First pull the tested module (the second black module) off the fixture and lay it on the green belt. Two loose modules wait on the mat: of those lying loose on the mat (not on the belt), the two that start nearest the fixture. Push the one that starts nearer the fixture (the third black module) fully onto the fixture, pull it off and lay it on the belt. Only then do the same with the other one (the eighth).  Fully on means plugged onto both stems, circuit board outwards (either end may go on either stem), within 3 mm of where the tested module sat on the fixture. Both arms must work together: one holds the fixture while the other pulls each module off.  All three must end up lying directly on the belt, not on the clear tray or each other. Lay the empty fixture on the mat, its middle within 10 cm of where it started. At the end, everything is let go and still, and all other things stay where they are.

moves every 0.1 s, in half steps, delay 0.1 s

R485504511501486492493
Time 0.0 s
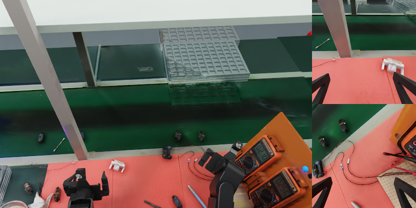C549 R551717363497582557582535455099e545714267 L435717355494537592600500507099e433713234

R471506522499474482493 L504496502
R460514525497466480495e563496524 L504496502
R466510530497466480500e574494533 L502498502
R474504530497464480500 L504498502
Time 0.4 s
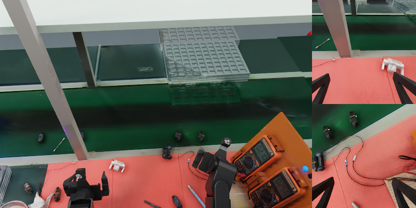C549 R545719366495583556592526470092e550714269 L435717355494537592600500507099e433713234

R468502530497464484500 L504498502
R464504528497464486500 L502496502
R468508524497464486500e549482541
R474506524495464488500e553480544
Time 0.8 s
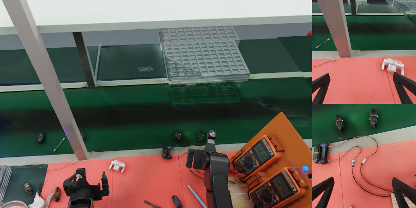C549 R538720371489584553599516495092e560712276 L435717355494537592600500507099e433713234

R476506523495462486500
R476504525497466488500
R473506522497464488500
R477506521495464490500
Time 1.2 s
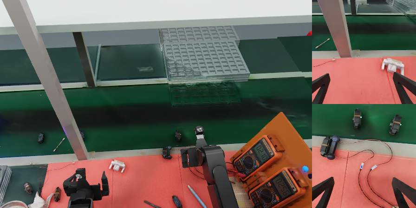C549 R532721375482587547597509521092e568708283 L435718355494538592600500507099e433713234

R481506521495464490500
R483504521497464490500e543464553
R481506519497466490500e543460553
R489508519497464488500
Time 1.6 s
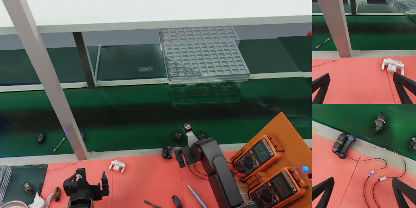C549 R526722377475589539588505546092e573703291 L435718355494538592600500507099e433713234

R483506519495464492500
R483506519495466492500
R483506519497466492500
R487508517497464492500e522450556
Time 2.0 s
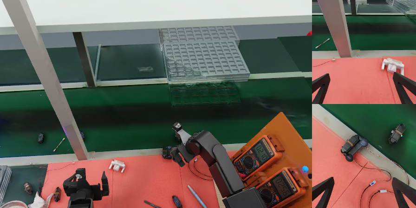C549 R521723380469591529572503569092e577696301 L435718355494538592600500507099e433713234

R487510515497464492500e520444557
R497510518499466488500
R491508517497466492500
R485508515496464494500
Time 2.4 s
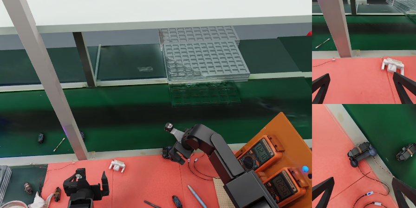C549 R516724382465592519551501586092e580687310 L435718355494538592600500507099e433713234

R485506515496466494500
R491504511498482494500
R485504509498484496500e490464533
R482506503498476498500e488462533
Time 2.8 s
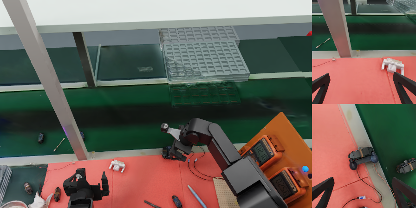C549 R514725384464593512532501595092e578679318 L435718355494538592600500507099e433713234

R491502511498476494500
R491498515500480494500
R485504511500478494500
R484506507500476496500
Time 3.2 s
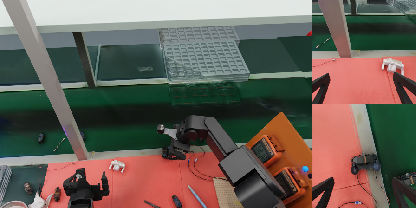C549 R511725385463593505515501599092e575673324 L435718355494538592600500507099e433713234

R493504510500486494500
R501500510500498494500
R502502504
hold
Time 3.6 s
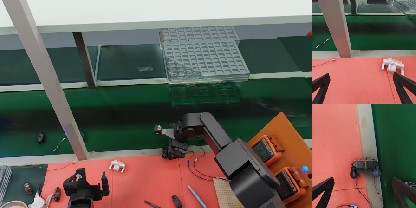C549 R510726386463593502507501600092e572669327 L435718355494538592600500507099e433713234

hold
R498516504502492496491
R495528508502486496491
R495520508498490498500
R499514508
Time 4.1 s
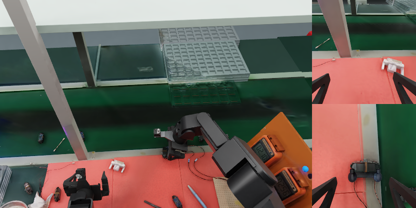C549 R509730386464593500501500600083e570667329 L435718355494538592600500507099e433713234

R504516506
R504518500
R500516500
R498516502
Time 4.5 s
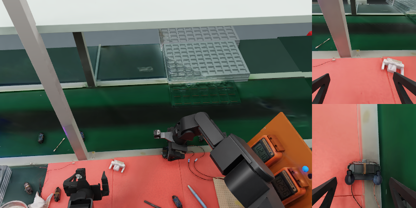C549 R509732386464593499500501600083e567665330 L435718355494538592600500507099e433713234

R500516502
R500512504
R500502506
R500498504
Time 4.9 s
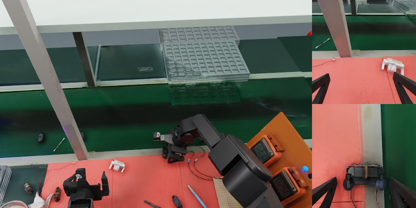C549 R509736386464593499500501600083e566665331 L435718355494538592600500507099e433713234

R498494506
R498494504
R498494506
R496494504
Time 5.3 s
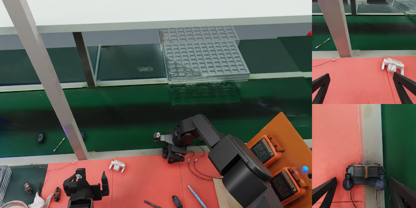C549 R509736386465594499500501600083e566665331 L435718355494538592600500507099e433713234

R498494504
R498496502
hold
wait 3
R498500500500500500460 L517494515492506493460
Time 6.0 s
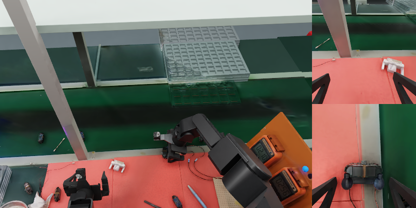C549 R509736386465594499500501600083e566665331 L435718355494538592600500507099e433713235

R498500500500500500460 L536488528485512487460
R498500500500500500460 L545468547487516485463
R500500500500500500460 L551466551487516483484
R500484500500500502460 L551472547485516485500
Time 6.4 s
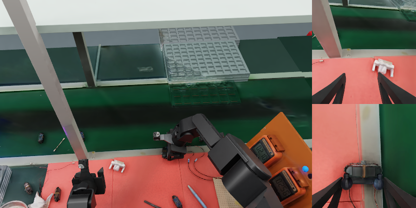C549 R509736386465594499500501600064e566665331 L441716360504548587600491500048e433714243

R502468500500500502460 L555480546481518483500
R496460502503506520490 L557480548481518483500
R500464504506510532490 L555478550483516483500
R510480497504514534490 L557478548483516481500
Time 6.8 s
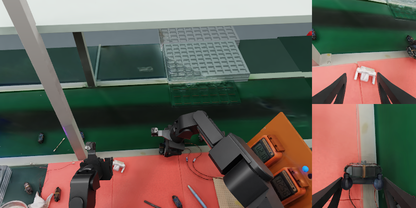C549 R505728388458591502501498600064e568666330 L450712368520559578597478491047e434713258

R507496486500514532490 L557482546481516483500
R491494483502510534490 L555482546481516483500
R483486487504510536490 L557482546481518483500
R485486491504512534490 L555482546481516483500
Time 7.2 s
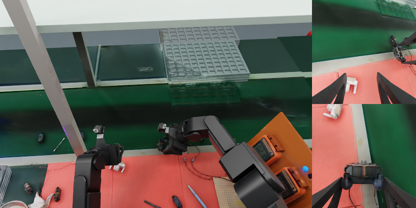C549 R504723387438578509510496599064e576672325 L461708376537565566592465484047e436709273

R489492489502512534490 L555484546479516483500e495464578
R487498487500510534490 L557484546479518483500e489458579
R487498489502512532490 L551486543479518489500
R489498491502512532490 L546498539479514485500
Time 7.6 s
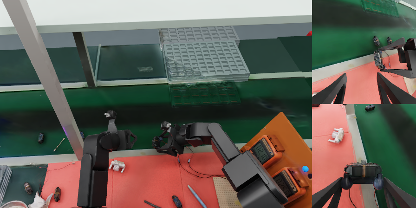C549 R498718387421559516518497598063e578677320 L473703384553567551584450479047e437703287

R487500487502510532490 L556508534479516483500e496460560
R491506489500512528490 L557532514479514487500e491472540
R489506489500510524490 L540544503484512497500
R491506487501506520490 L526544496486508495500
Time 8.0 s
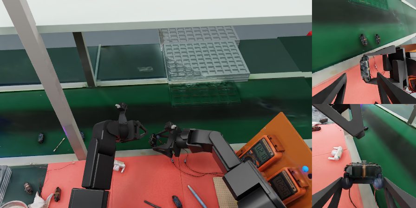C549 R495715387411540524526499597063e579683315 L484704389566566537575438477047e437697297

R493508490499504510490 L524536494492504495500
R497510492 L525528492e486498499
R501510492 L527518492e482496501
R503512492 L517524487498504506500
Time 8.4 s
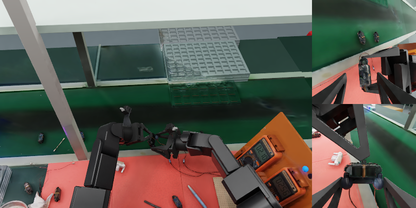C549 R493715387410534527528500596063e578685313 L489709388569564533572434477047e437696298

R503512492 L500518494
R503512492 L502518494
R503512492 L509520493
R500506496 L513522491e488498497
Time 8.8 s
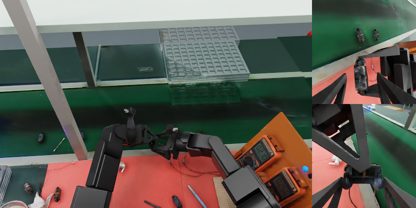C549 R494716386410534527528500596063e578685313 L491710388569565533572435477047e436696298

L509520493e482496501
L501516492
L490510499
L494506500
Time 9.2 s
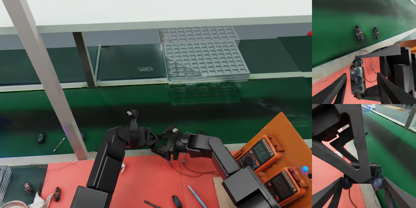C549 R494716386410534527529501596063e578686312 L493712387569565532572435477047e435696298

L496506500
L496506500
L496506500
L496504500
hold
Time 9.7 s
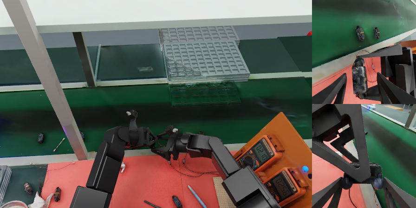C549 R494716386410534527528501596063e578686312 L492712387568565532573435478047e434696298

hold
hold
hold
L500502500494492502460
L498502502490484505460
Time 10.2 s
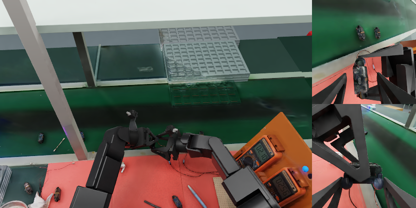C549 R494716386410534527528501596063e578686312 L492713387567566532573435480040e434696298

L508494499496492502467
R506498502 L508494501500498498481
R504500500 L500490502500500498481
R502500500 L494486506500500498481
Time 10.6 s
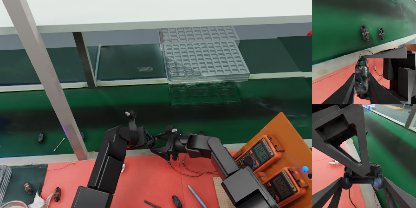C549 R493716386410534527529501596064e578686312 L491713387564569533576436485020e435696298

L487474513e481482517
L481466519e473476522
L468452526
L468450528
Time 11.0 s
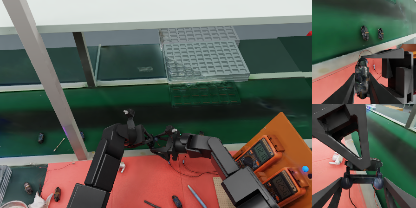C549 R493716386410534527529501596063e578686312 L489710388565569532575436486020e432693300

L456460527505498508490
L450466529507498518490
L444498534510496529490e458462523
L452526535512498533490e463464522
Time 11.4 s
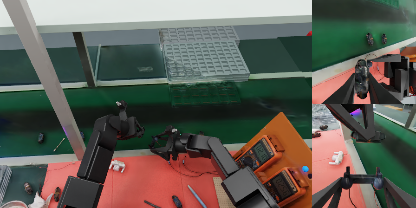C549 R493716386410534527529501596063e578686312 L480705393558573535581443485020e427689304

L471534516504500524490
L473538516504498524490
L468540526510500531490
L475528518505500520490
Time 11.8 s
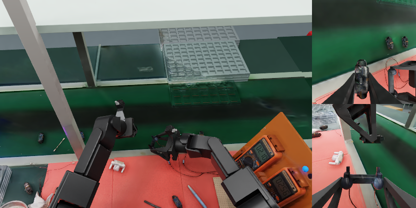C549 R493716386410534527529501596063e578686312 L473713397542581540591461484020e423685306

L469532520505498522490
L464538528510498531490
L477530517505500520490
L483536513505500520490
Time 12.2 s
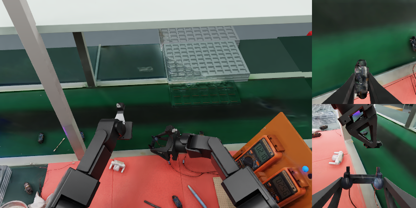C549 R493716386410534527529500596063e578686312 L467721401526586544596479483020e423683308

L485540517510498527490
L491542507505498522490
L502534502501500512490
L514530503
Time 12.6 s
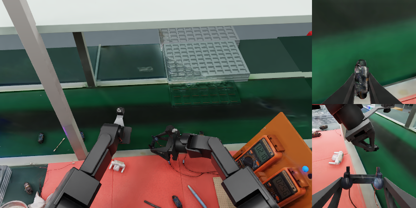C549 R493716386410534527529500596063e578686312 L461729403511587548599496485020e423682309

L518528501500502502490
L512524501
L512518501502502502490
L514516499
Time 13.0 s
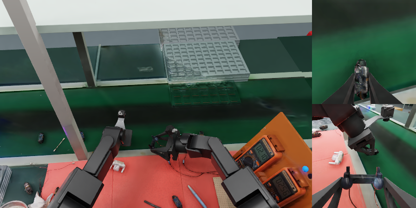C549 R493716386410534527529500596063e578686312 L461734403509587549599498485020e425682309

L516516497
L518518497498502502490
L516520497
L516514499
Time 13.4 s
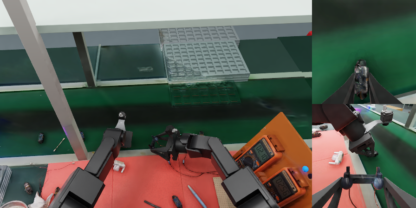C549 R493716386410534527529500596063e578686312 L460737403507587549599500485020e426682310

L514504499
L514500499
L514500499
L514500499
L514500499
L512500499
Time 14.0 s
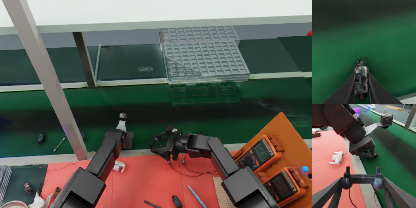C549 R493716386410534527529500596063e578686312 L461738403508587549599500485020e427682310

L508500501
hold
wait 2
L500500500502500500525
L500500500502500500525
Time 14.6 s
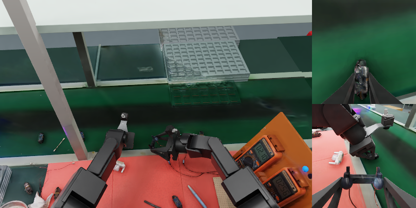C549 R493716386410534527529500596063e578686312 L462738403508587549599500484021e427683310

L500502498500500500522
hold
hold
hold
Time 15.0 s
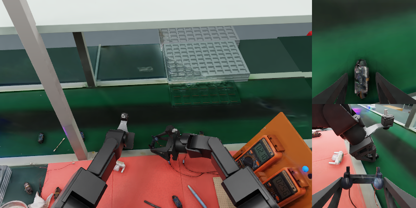C549 R493716386410534527529500596063e578686312 L462738403508587549599500484043e427683310

hold
L500490500
L500480500
L500452498
L500430498502504500500
L501424490506520502500
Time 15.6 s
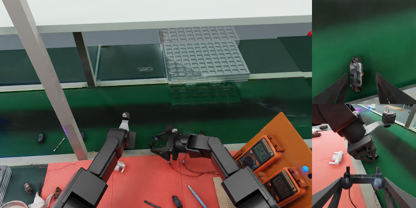C549 R493716386410534527529500596063e578686312 L465735402509588547599499483043e426683309

L491432483506532506500
L492444469503536508500
L501452460504538506500
L507458452504538506500
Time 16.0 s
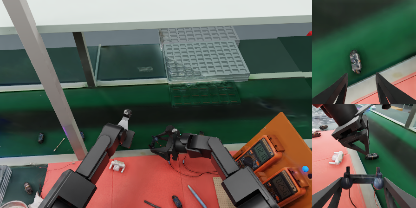C549 R493716386410534527529500596063e578686312 L465724396515588545593503462043e418681307

L503468448502536506500
L505472446500538506500
L503470446501538508500
L503468448504538506500
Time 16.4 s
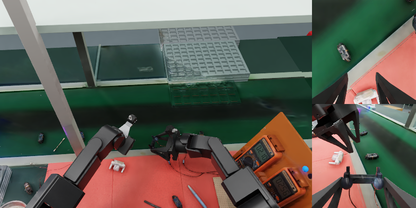C549 R493716386410534527529500596063e578686312 L467719386523589539578507438043e409679304

L503468448502536506500
L501470448501536508500
L505466448501538508500
L505466450501538508500
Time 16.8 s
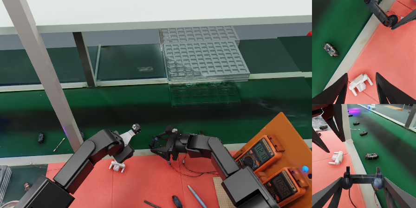C549 R493716386410534527529500596063e578686312 L469715374528591531558509419043e403676301

L503460456504536506500
L503458456504536506500
L501460454503536508500e465446510
L509466454503538508500e471442516
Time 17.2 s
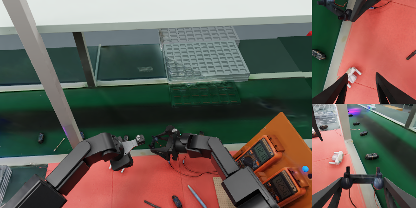C549 R493716386410534527529500596063e578686312 L471710363532592521534510407043e398672301

L509466456505538510500
L527480460502536506500
L539494462502538506500
L546502475502538506500e523464544
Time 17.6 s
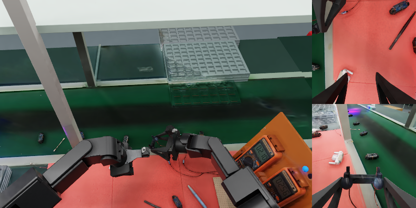C549 R493716386410534527529500596063e578686312 L474708353531594513508511401043e396664304

L557502480500540506500e537460552
L551504485501538510500
L551512487499534508500
L549516483499536508500
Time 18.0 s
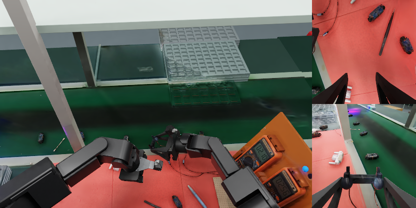C549 R493716386410534527529500596063e578686312 L485709347530595504479510403043e403660312

L549512489501536508500e555476546
L549508491502534506500e557472544
L546510495501534510500
L549512489499536508500
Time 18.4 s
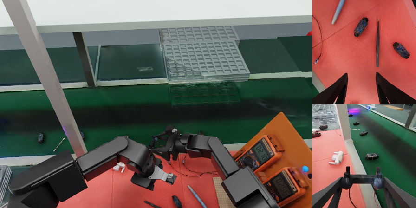C549 R493716386410534527529500596063e578686312 L495713342525597495453508412043e414658319

L551514489501536508500
L549512489501534508500
L549512491501534508500
L549514493501532508500
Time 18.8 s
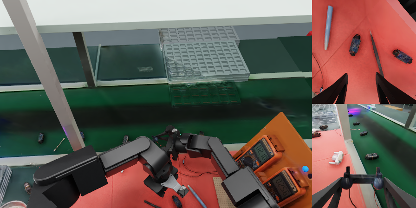C549 R493716386410534527529500596063e578686312 L505717337518598488430504429043e428658325

L542514495500528506500
L528512498500518504500e547482515
L514516503500510502500e527484510
L497518510504510506500
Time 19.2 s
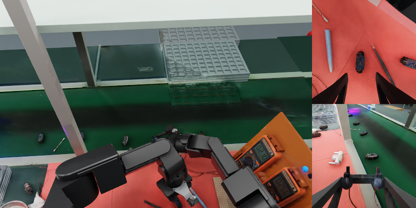C549 R493716386410534527529500596063e578686312 L513721334513598485418502443043e440659327

L503514510500504502500
L510512505500504500500
L510512499e512484507
L508512499498502500500e511472513
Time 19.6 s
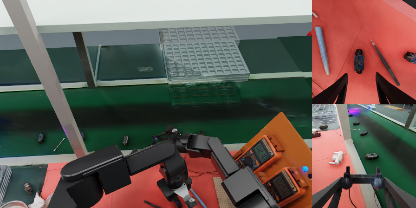C549 R493716386410534527529500596063e578686312 L514725334510598484415500447043e443660327

L493508510506508506500
L503504508502506500500
L506500504e511472511
L506496500e505470512
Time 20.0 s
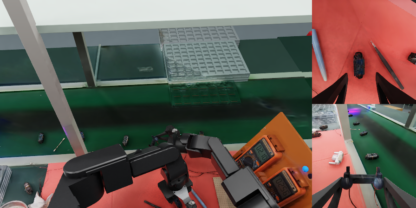C549 R493716386410534527529500596063e578686312 L514728334509598484413500450043e444658329

L489494511504502504500
L497492512
L499492510
L497492510
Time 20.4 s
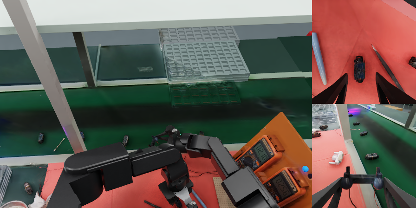C549 R493716386410534527529500596063e578686312 L514729334509598483413499450043e445655330

L497494508
L500494506
hold
hold
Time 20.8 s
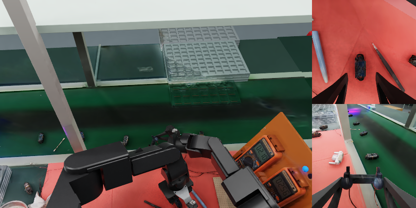C549 R493716386410534527529500596063e578686312 L514728334509598484413499450043e445655330

L502512500500502500496
L504526500
L504530496e516490505
L507530490498502500500e522484507
L492528497502506506500
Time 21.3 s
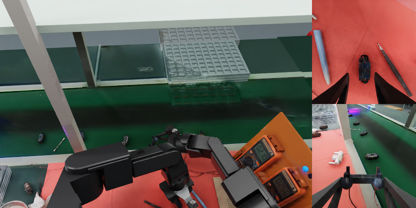C549 R493716386410534527529500596063e578686312 L515731335511598484413501450039e446654330

L496518504
L500520500
L500522498e520488505
L500524496e522484505
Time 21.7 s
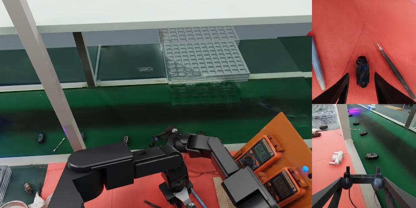C549 R493716386410534527529500596063e578686312 L515734335510598485412501452039e448653331

L494514500502502506500
L498506504
L498504502
L498504500
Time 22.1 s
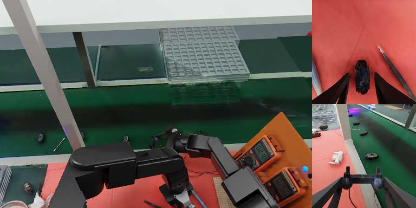C549 R493716386410534527529500596063e578686312 L515736335509598485412501452039e450651331

L498504500
L498504500
hold
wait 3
L500500500498500500461
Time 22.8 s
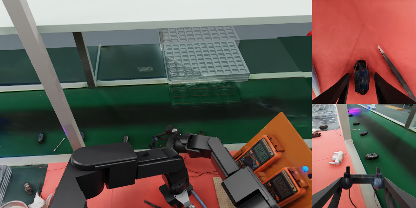C549 R493716386410534527529500596063e578686312 L514736335508598485412500452039e450651331

L500500500500500500461
L500500502502500500476
L500500500500500500481
L500500500500500500481
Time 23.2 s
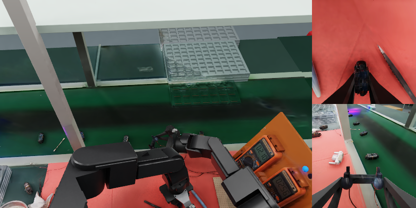C549 R493716386410534527529500596063e578686312 L515737335508598485412500452020e450651331

L500500500500500500481
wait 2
L500480500
L500458500
L498444506494484498490
L499438508488470495490
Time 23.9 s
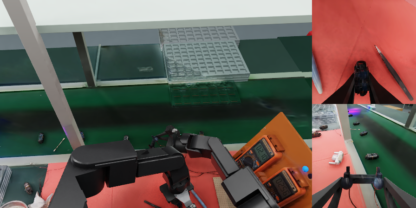C549 R493716386410534527529500596063e578686312 L515732334508598483413498450020e450649332

L477452519488464499490e459460507
L464456524490462501490e455454507
L450464529494466506490
L449474521488466501490
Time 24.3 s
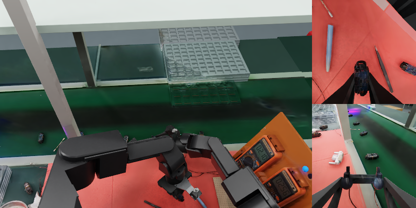C549 R493716386410534527529500596063e578686312 L513721336515596476429494430020e443642333

L447478515486466501490
L449476519488466501490
L449472519488466501490
L449474517488464501490
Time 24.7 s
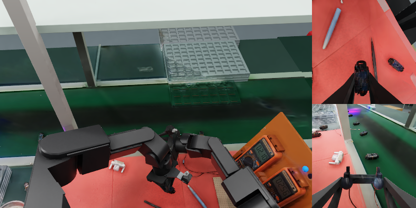C549 R493716386410534527529500596063e578686312 L505716339522593471449486415020e433637332

L449476517488466501490
L449474515486466501490
L451474517488466503490
L451474515488466501490
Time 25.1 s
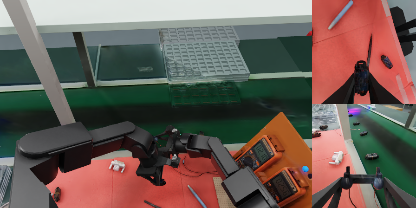C549 R493716386410534527529500596063e578686312 L496710343530590468473476407020e423633330

L453474513488466501490
L449474513486466501490
L453472513486466499490e446490474
L453474517488466501490e446494472
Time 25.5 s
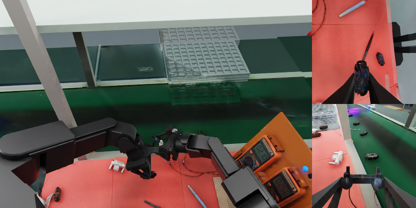C549 R493716386410534527529500596063e578686312 L488705346538587468497466406020e414629327

L460474523486466499490
L470476530488466497490
L481484547488464499490
L482486557488462499490
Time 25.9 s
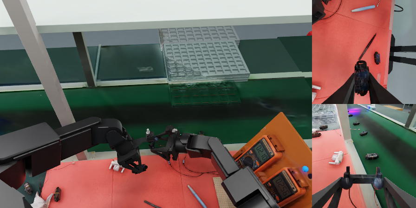C549 R493716386410534527529500596063e578686312 L482701350545583468519456412020e407628323

L488494565490462501490
L496494562488462499490
L500496562488462499490
L504500558488464499490
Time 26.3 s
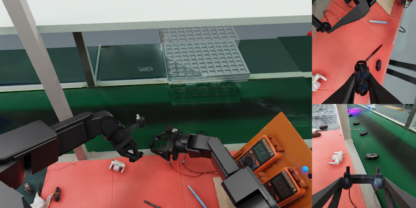C549 R493716386410534527529500596063e578686312 L479700362553581474543449426020e407628323

L506500555488466499490e508530503
L504502554486464499490e506538500
L509504553486462493490
L507504553486464497490
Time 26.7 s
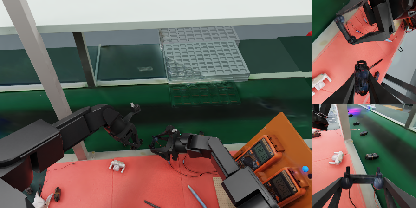C549 R493716386410534527529500596063e578686312 L479699373558579482560443444020e409631324

L506502555486464497490
L506502557486464497490e516540503
L513514549486462499490e516554501
L526526538486462493490
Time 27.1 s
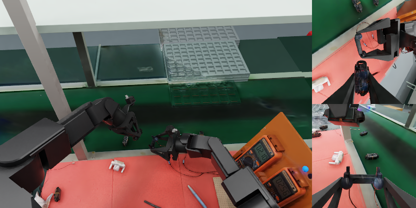C549 R493716386410534527529500596063e578686312 L479699385561578490572439467020e412635325

L521520515490480495490
L520516503496492496490
L516520499498494498490e504538494
L518528493494494498490e507546492
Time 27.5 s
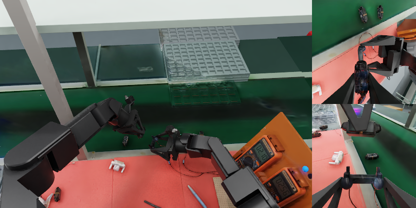C549 R493716386410534527529500596063e578686312 L482702388563578496576438480020e415640326

L527526488494494494490
L520518493
L514510497498498498490
L514510497
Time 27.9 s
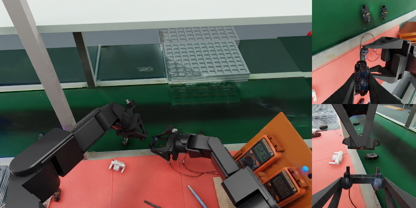C549 R493716386410534527529500596063e578686312 L485707387563577496576437484020e416646325

L518514495498498498490e506526496
L514516495e504530494
L513514491496498496490
L506508494
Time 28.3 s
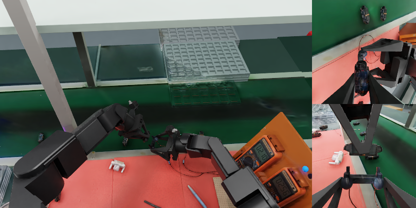C549 R493716386410534527529500596063e578686312 L487708387564577497576437485020e417648325

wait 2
L502502498
L504502498
L502504496
L502504496
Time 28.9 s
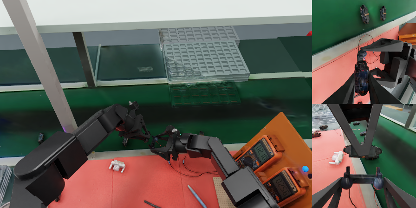C549 R493716386410534527529500596063e578686312 L487708387564577496575436485020e417649325

L502504498
hold
hold
hold
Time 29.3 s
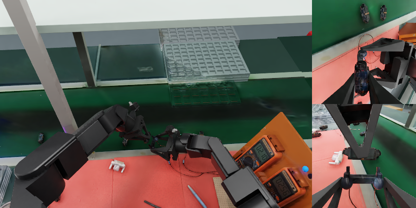C549 R493716386410534527529500596063e578686312 L488709387564576496575436486020e417649325

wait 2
L500504502
L502506504
L504510502
L506512500
L504510498
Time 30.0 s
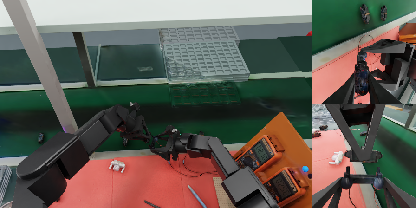C549 R493716386410534527529500596063e578686312 L489710387564577496575436486020e418650325

L500506500
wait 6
L502504500
L506506500
L510512497
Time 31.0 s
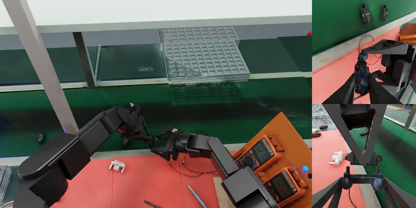C549 R493716386410534527529500596063e578686312 L489711387564577496576436486020e419650325

L515516491
L515520487
R498498500 L517518485
R496494500 L515520483
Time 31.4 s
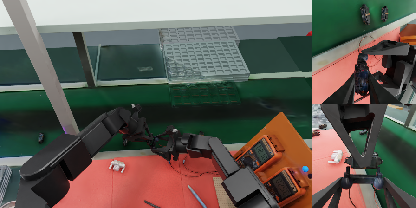C549 R494717386410534527529501596063e578686312 L491712387565576497575436486020e420651325

R496496498 L509516487
R496494498 L509516485496500500490
R496494500 L511520483494498502490
R496492500 L515524479494498502490
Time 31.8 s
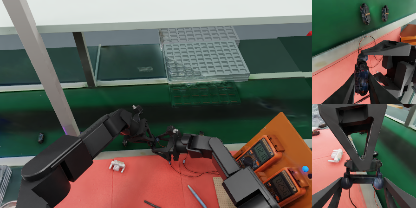C549 R494718386410535527529501596063e578686312 L491714387565576498576436487020e420652325

R496490502 L515522481494498500490
R492490501 L515522479498506498490
R492488501 L513522479504512496490
R490488501 L511522479500508498490
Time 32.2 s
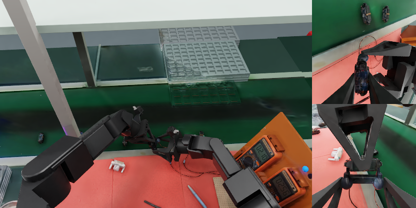C549 R495718386410535527529501596063e579686312 L492714386565576499575436486020e421653325

R492492501 L505520482492500501490
R494492502 L505516486494498504490
R496492504 L507514486
R494492504 L509514487
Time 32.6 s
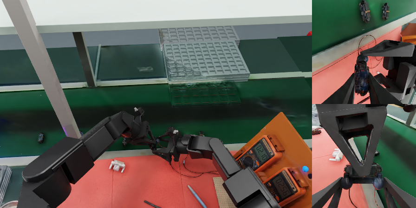C549 R495718385410536526528501596063e579686312 L493715385565576498575435486020e421654325

R494492504 L507514486
R494492504 L507514486
R494492504 L507514486
R494492502 L507514486
R494492502 L507514486
R494492502 L492492501498504500490
R494492502 L477472517
R498494504 L472462524
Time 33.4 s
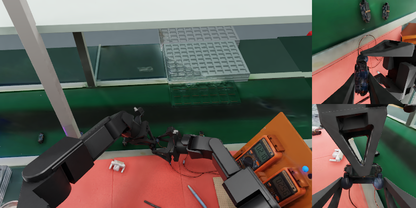C549 R494717385410534527529501596063e578686312 L492715386565576497575436485020e421653325

R508500503 L472464524
R514510499 L468460526
R514518495 L462456526
R512518495 L448456531505496508490
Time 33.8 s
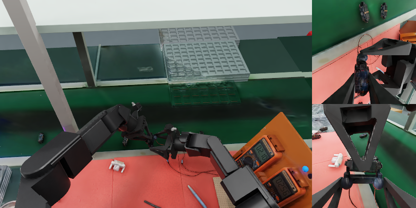C549 R492714386409533527529500596063e577686313 L489710387564577493575436484020e420649326

R510518495 L427456537509494517490
R510516499 L420486535512494525490
R510514499 L424520527510496529490
R506512498 L443534514504496524490
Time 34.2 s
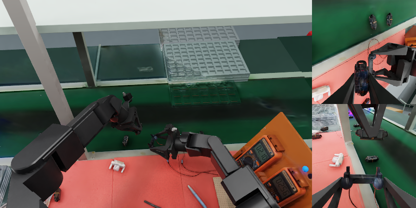C549 R493714386409533527528500596063e578686313 L478705394555584500582446482020e417643326

R504512496 L443538516506496526490
R502510496 L441538520510496529490
R502508496 L445532518506496524490e502506500
R500506498 L445530518506496524490e504506500
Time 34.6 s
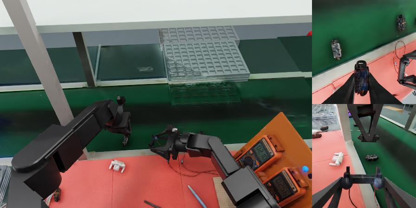C549 R493715386409533527528500596063e578686312 L466714397537593506592465481020e418643326

L445536520509494523490
L453540511505496522490
L462552506504496524490
L465558508506498526490
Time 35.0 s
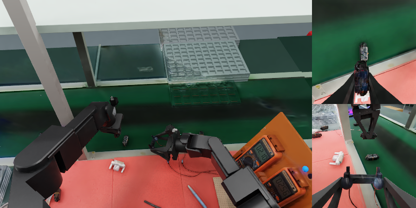C549 R493716386410533527528500596063e578686312 L455720401521597513597481483020e419644327

L474556502502498524490
L484552499501498516490
L494542500501498508490
L494536498
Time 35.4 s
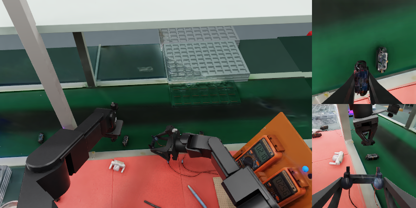C549 R493716386410533527528500596063e578686312 L451730402507598516599495484020e425647328

L496530498
L494524500500500504490
L494520500
L496518498500500504490
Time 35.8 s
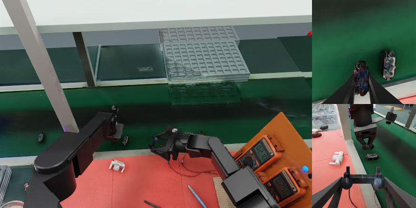C549 R493716386410533527528500596063e578686312 L451735402506598517599497484020e428650328

L496518498
L498518498
L498518498500498504490
L498512498
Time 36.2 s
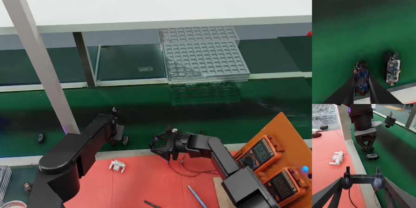C549 R493716386410533527528500596063e578686312 L450738402505598517599498484020e431651328

L500506496
hold
hold
hold
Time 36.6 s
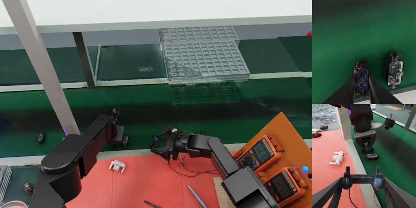C549 R493716386410533527528500596063e578686312 L450739402504598517599499484020e432652329

hold
L498502498500502500525
L498502498500500500525
L498502498500500500522
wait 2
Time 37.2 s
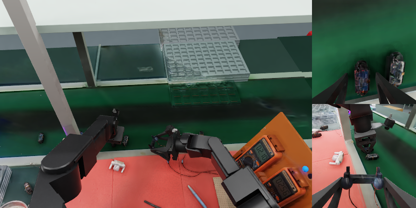C549 R493716386410533527528500596063e578686312 L450739402503598517599500484043e432652329

hold
hold
L502490500
L500480502
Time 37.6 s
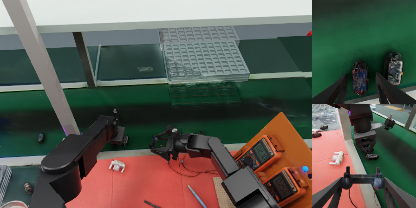C549 R493716386410533527528500596063e578686312 L451739402503598517599499484043e431652328

L500452498
L492428497502502500500
L505420484506516496500
L524430465508524495500
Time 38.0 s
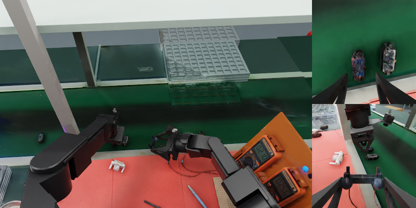C549 R493716386410533527528500596063e578686312 L451733399503599516599499483043e424649327

L533456448506528494500
L538476440504528494500
L536484436506526496500
L534486434506526496500e450510471
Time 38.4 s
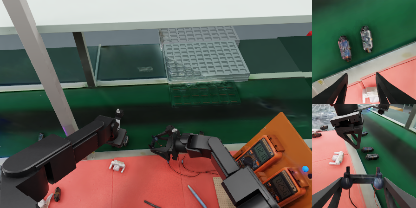C549 R493716386410533527528500596063e578686312 L456725390509598519594497467043e411645323

L533492428502528494500e454514469
L537496424501526490500
L532488432504524494500
L532486434506524496500
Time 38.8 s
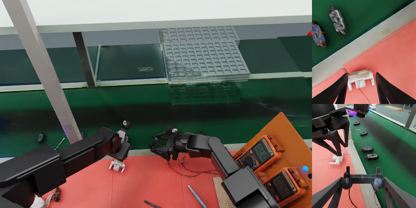C549 R493716386410533527528500596063e578686312 L462724376515597520587496451043e403647318

L535490428504526494500
L531498426502526496500
L527496428504526496500
L529494428504526496500e477514476
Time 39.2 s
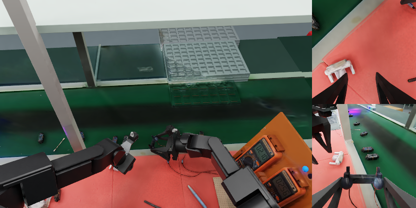C549 R493716386410533527528500596063e578686312 L468722364522595521578496437043e398647314

L527494428502524496500e479516477
L531496426500522494500
L530486434506524494500
L530486434506524494500
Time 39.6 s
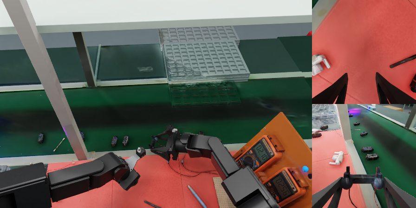C549 R493716386410533527528500596063e578686312 L474722350527594519566497425043e395650311

L527494428502526496500
L529498426502526496500
L527494430504524496500
L527494428502524496500e493520486
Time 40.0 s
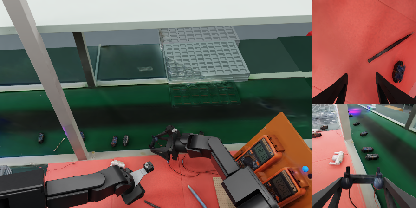C549 R493716386410534527528500596063e578686312 L481720337533593518551498414043e394650309

L524496431502524496500e495522488
L524498437500518494500
L516492463504512496500
L510506475502510498500
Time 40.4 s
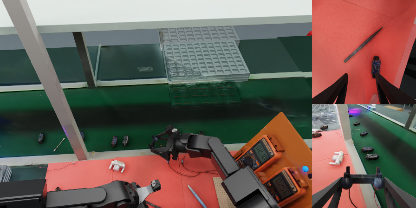C549 R493716386410534527528500596063e578686312 L486720325538591514538499407043e394654308

L505522478500510500500
L503526482500506500500
L501522490502504500500
L500520494
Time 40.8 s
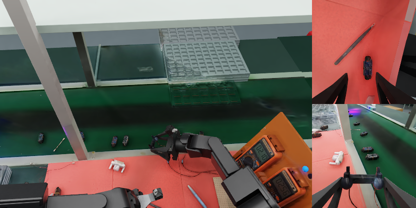C549 R493716386410534527528500596063e578686312 L488722320540591513532499405043e394656307

L500518496500502502500
L500518498500504502500
L502518498
L502518498502502500500
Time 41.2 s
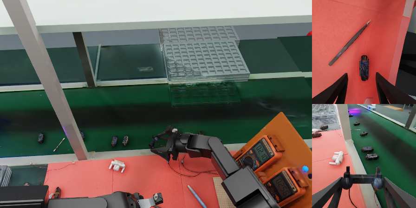C549 R493716386410534527528500596063e578686312 L488725318541591512530499405043e394657307

L502514500
L498508504
L497504508
L500504506
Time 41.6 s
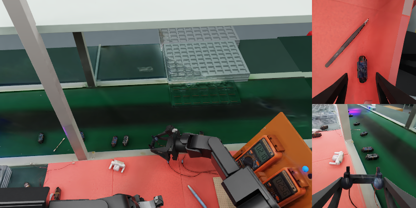C549 R493716386410534527528500596063e578686312 L488726318541590512529500404043e395658307

L500504506
L500504506
L500502506
hold
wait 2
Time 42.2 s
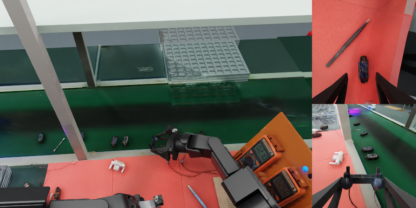C549 R493716386410534527528500596063e578686312 L488727318541590512529500404043e395658307

L504514498500502500495
L508526497500502500495
L506526494
L502526494
L498520498
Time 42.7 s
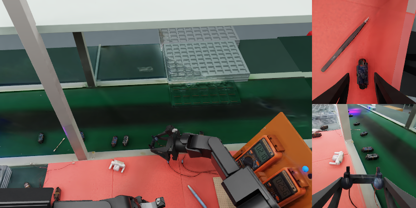C549 R493716386410534527528500596063e578686312 L489730318541590512528500404038e397660307

L498520498
L498520496
L500518496
L498518496
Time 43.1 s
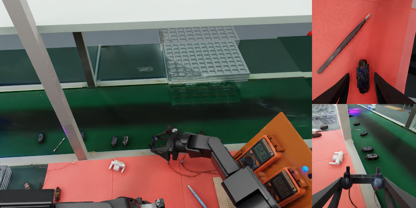C549 R493716386410534527528500596063e578686312 L489734318541590512528500404038e397661307

L500516496
L500512496
L500506498
hold
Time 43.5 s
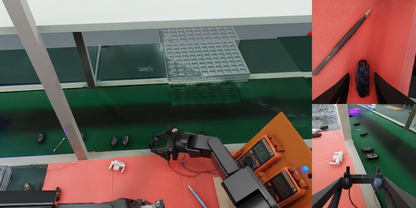C549 R493716386410534527528500596063e578686312 L489736318541590512528500404038e398662307

hold
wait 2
L500500498500500500462
L500500498500500500462
L500500498500500500477
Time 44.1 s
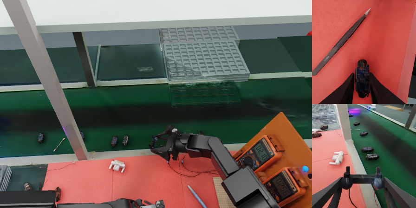C549 R493716386410534527528500596063e578686312 L489736318541590512528500404022e398662307

L500500498500500500481
L500500498500500500481
L500500498500500500481
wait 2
L500480498
L500460500
L501432514494490494490
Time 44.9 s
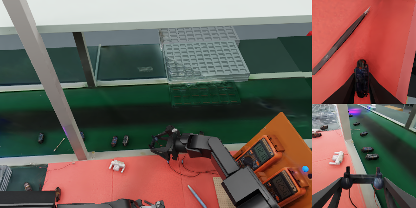C549 R493716386410534527528500596063e578686312 L489736317540591511528500404020e398662307

L502412534491478487490
L491420572495472486490
L487442581493472486490
L487464571497478492490e485490491
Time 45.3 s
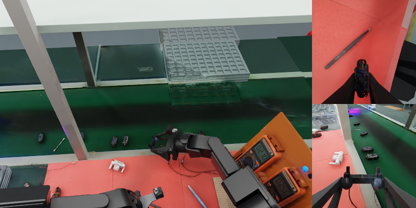C549 R493716386410534527528500596063e578686312 L490724320546589507539487409020e395659306

L481472581496476494490e488492493
L483472583491472489490
L479480573492476493490
L479476577494476494490
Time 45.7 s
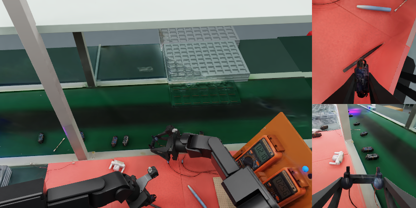C549 R493716386410534527528500596063e578686312 L489719332550586508551478417020e393657306

L483470581491474491490
L483470581496478494490
L482468585497476492490
L489466581491474489490e506502504
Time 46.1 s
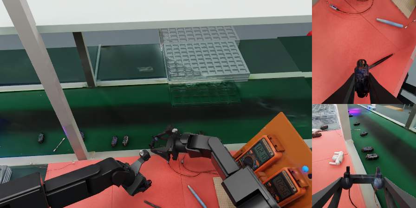C549 R493716386410534527528500596063e578686312 L486716343554584509562469428020e393656306

L489468575495478492490e508504505
L493468574493476488490
L489474573489474489490
L489474571493478491490
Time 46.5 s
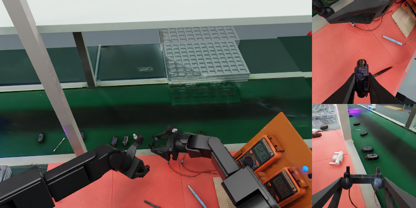C549 R493716386410534527528500596063e578686312 L485712355558581511569459440020e394657307

L489470573493478491490
L487462581491474489490
L489462577497478492490
L489462577495478490490e519500515
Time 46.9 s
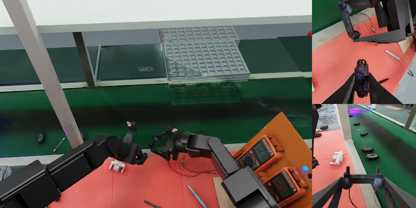C549 R493716386410534527528500596063e578686312 L483709366561578513574451454020e397658309

L489464577489474487490e523502516
L491466572493476490490
L491474570493478491490
L493470574491476489490
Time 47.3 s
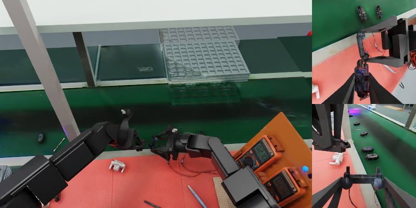C549 R493716386410534527528500596063e578686312 L482706378563576516576443469020e401658312

L495468574495478490490
L507486547497486492490
L511502523498490496490
L517508509498494496490
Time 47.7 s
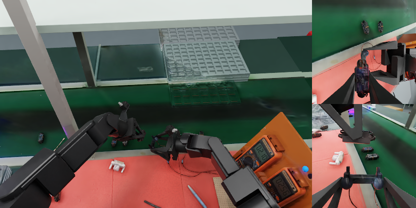C549 R493716386410534527528500596063e578686312 L482705387565574520576438481020e406658315

L516508503
L512512503498496496490
L508508505
L510504505
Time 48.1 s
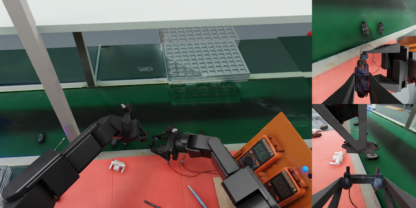C549 R493716386410534527528500596063e578686312 L485707387565573521576437482020e408660316

L510502507498496498490
L510504505
L508502505e508514499
L502500504e504512496
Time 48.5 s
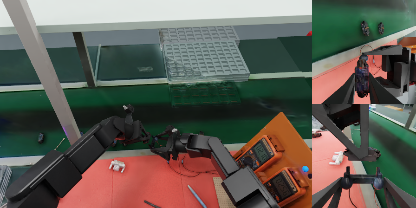C549 R493716386410534527528500596063e578686312 L487709387565573521576437484020e410661316

L500496506
L495490508
L497488510
L497490508
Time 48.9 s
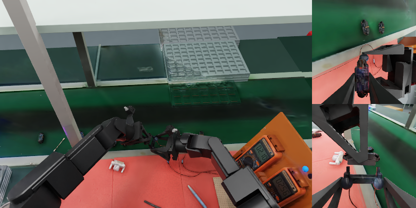C549 R493716386410534527528500596063e578686312 L488710387565573521576437484020e410663315

L497492508
L498494504
L500496504
hold
hold
L502496500
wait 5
L506498502
L510498501
L510498499
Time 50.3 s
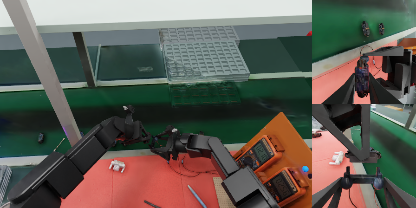C549 R493716386410534527528500596063e578686312 L488710387565573521576436485020e410663315

L506502498
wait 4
L502506498
L504512496
L509518493
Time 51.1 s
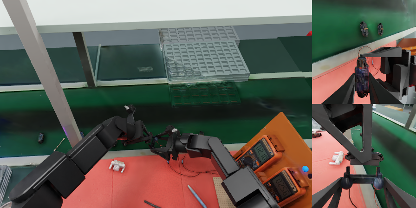C549 R493716386410534527528500596063e578686312 L489709388566572522575436485020e411663316

L511524489
L511528485
L513532481
L517532479
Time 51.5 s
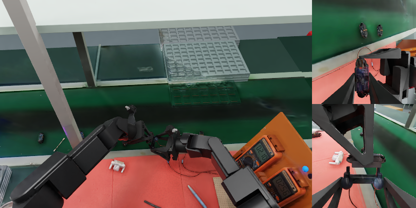C549 R493716386410534527529501596063e578686312 L490710388566572523575436485020e412664316

L515524483
L513522483496500500490
L513522483496498502490
L517526479494498502490
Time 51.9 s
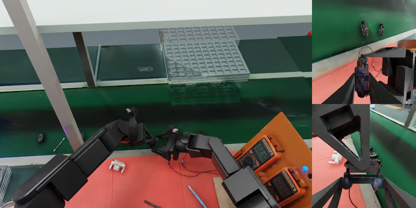C549 R494717386410534527529501596063e578686312 L491712387565572524576436486020e412665315

R498496500 L518526477494500500490
R496494500 L518526475498508498490
R494492500 L516526475504514496490
R494494500 L512526477498508500490
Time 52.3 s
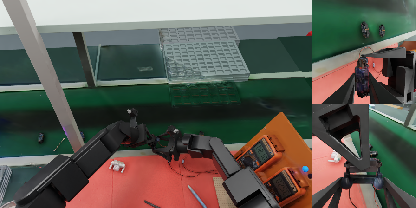C549 R495717386410535527529501596063e579686312 L492713387565571525575436486020e413666315

R494494500 L507522480492500501490
R494496500 L509518481494500502490
R496496502 L509516483
R496496500 L509516483
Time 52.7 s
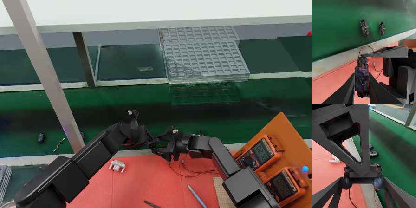C549 R494717385410535527529501596063e579686312 L492714386565572524575436486020e413667315

R496496502 L509516485
R496496502 L509516485
R496496502 L507516484
R496496502 L507514484
R496496502 L507516484
R496496502 L492494499
R496496502 L477474515
R498496502 L468462524
R504498504 L466458530
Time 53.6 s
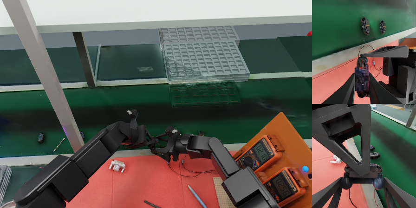C549 R493716385410534526528501596063e578686312 L491713386565573521576436486020e413666315

R508504503 L464450532
R508506503 L462446534
R501512484497496484490 L451452539507498509490
R494516468496494468490 L441462544511496519490
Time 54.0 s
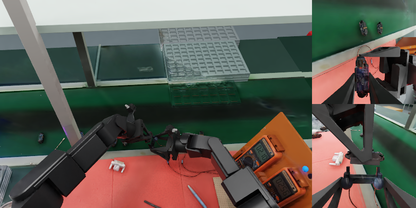C549 R493717385411536526528500596063e578686312 L488707388566573519575436485020e411662317

R481502455500490468490 L445504547512492531490
R475504446500488470490 L455542543512492537490
R486518441496490470490 L466566536510492539490e533500516
R496522442494490468490 L480564533510494539490e545506519
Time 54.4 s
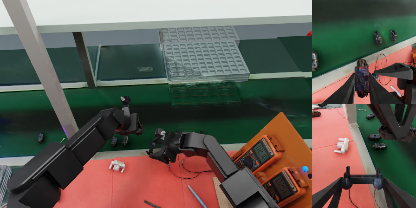C549 R491718379422559522523495597063e578687312 L479709396548583529588456482020e412656320

R515520455496490468490 L490560529510494533490
R528518470496490468490 L480570527510494537490
R545518483496490466490 L474572522510492539490
R552514497498492464490 L477572519508492539490
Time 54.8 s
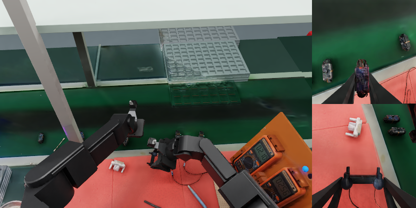C549 R494723371438577514515495599063e578687312 L478721402525589538596481481020e422658323

R544508509500494470490 L488574507504496526490
R528508506499494478490 L488572501501496514490
R524518502497496480490 L476566498499494510490
R520520499497498484490 L472550504499494510490
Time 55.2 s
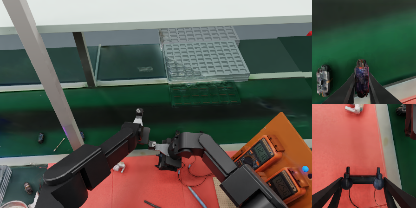C549 R501726371454588511508492599063e579683315 L478734403511590542598496482020e432661325

R514522503497500490490 L480524505500496506490
R510524505499500492490 L486506505
R512526505499500492490 L486502503
R504522500498498494490 L486502503
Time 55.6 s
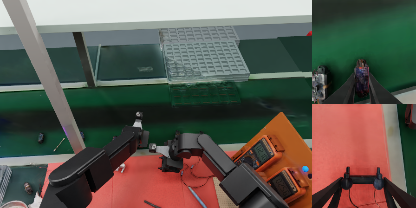C549 R504730371461591509507493600063e579682316 L477738403508591542599499483020e434663325

R500518502500498494490 L486502503
R502516502 L486502505
R504516502498500494490 L486502503
R506518502498500494490 L488502503
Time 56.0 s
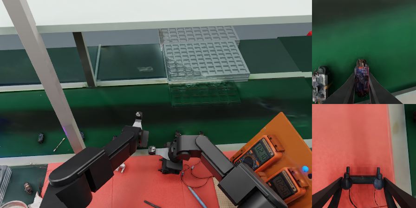C549 R504733370463592508506493600063e578682316 L477738403508590542599499483020e434663325

R502514504 L490502501
R500506504 L492502501
R502502504 L494502502
L496502502
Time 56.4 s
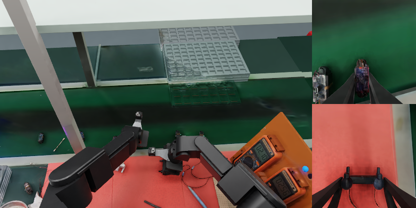C549 R504735370464593508506494600063e577682316 L477738403508590542599499483020e434662325

L494500502
L494502500
hold
hold
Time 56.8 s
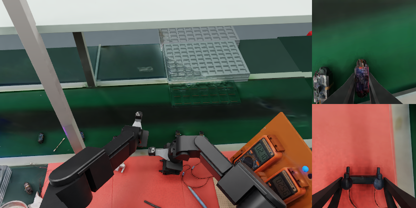C549 R504735371465593508506494600063e577682317 L476738403508590542599499483020e434662325

hold
R500500500500500498525 L500500500500500500525
R500500500500500498525 L500500500500500500525
R498500500500500500522 L500500500500500500521
R500500500500500500505 L508498499
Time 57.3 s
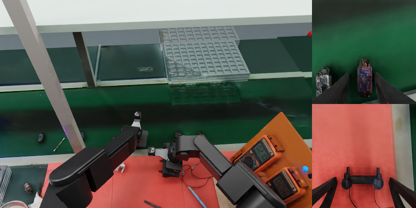C549 R504735371465593508506494600084e577682317 L475739404507591542599500484042e434662325

L508498499
L508498499
L504498498
R502492500 L502488500
R502484500 L504478498
R498454500 L506450496
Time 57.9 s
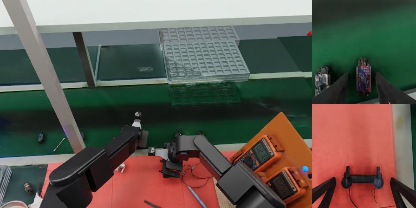C549 R505735371467594508506494600087e577681317 L476738403507591541599499484043e434662325

R496426500 L496426494
R493406508506498506500 L497400490
R501404510506500504500 L503386484506504498500
R505440508 L513422489506506496500
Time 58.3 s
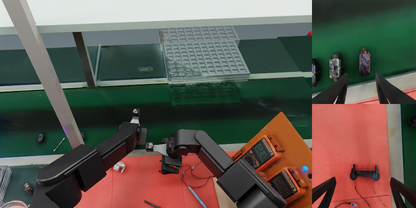C549 R503723370467594506504495600087e577680318 L474728399505592539599500486043e427659324

R502474504e516486505 L516462499506506496500
R504496498e512492501 L506490502
R508498497 L502494504
R506494498 L500494504
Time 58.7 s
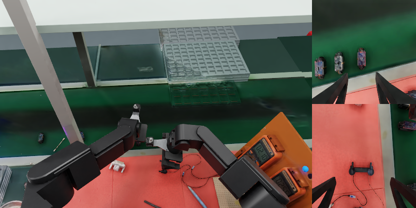C549 R503718371466594508505493600087e579678319 L476721398508591541599499484043e423656324

R504494498 L500494504
R504496498 L500496502
L500496502
L500496502
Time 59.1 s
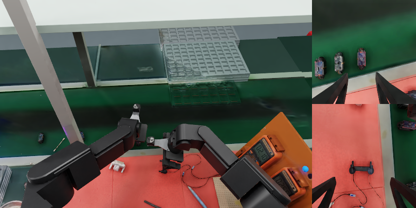C549 R504718371466594508505493600087e579677319 L476720398508591541599499484043e423656324

hold
hold
hold
hold
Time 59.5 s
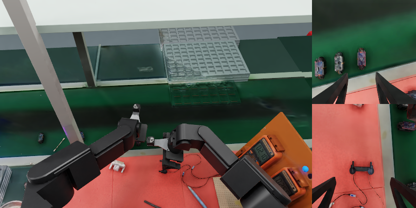C549 R504717371466594508505493600087e580677319 L476720398508591541599499484043e423656324

hold
hold
hold
hold
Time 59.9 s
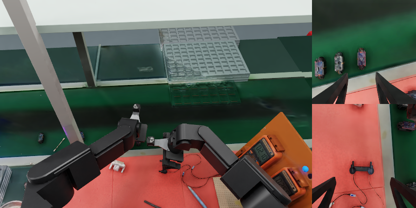C549 R504717371466594508505493600087e580677319 L476720398508591541599499484043e423656324

hold
hold
hold
hold
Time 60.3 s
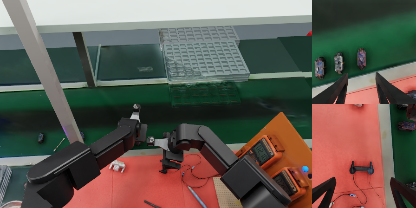C549 R504717371466594508505493600087e580677319 L476720398508591541599499484043e423656324

done
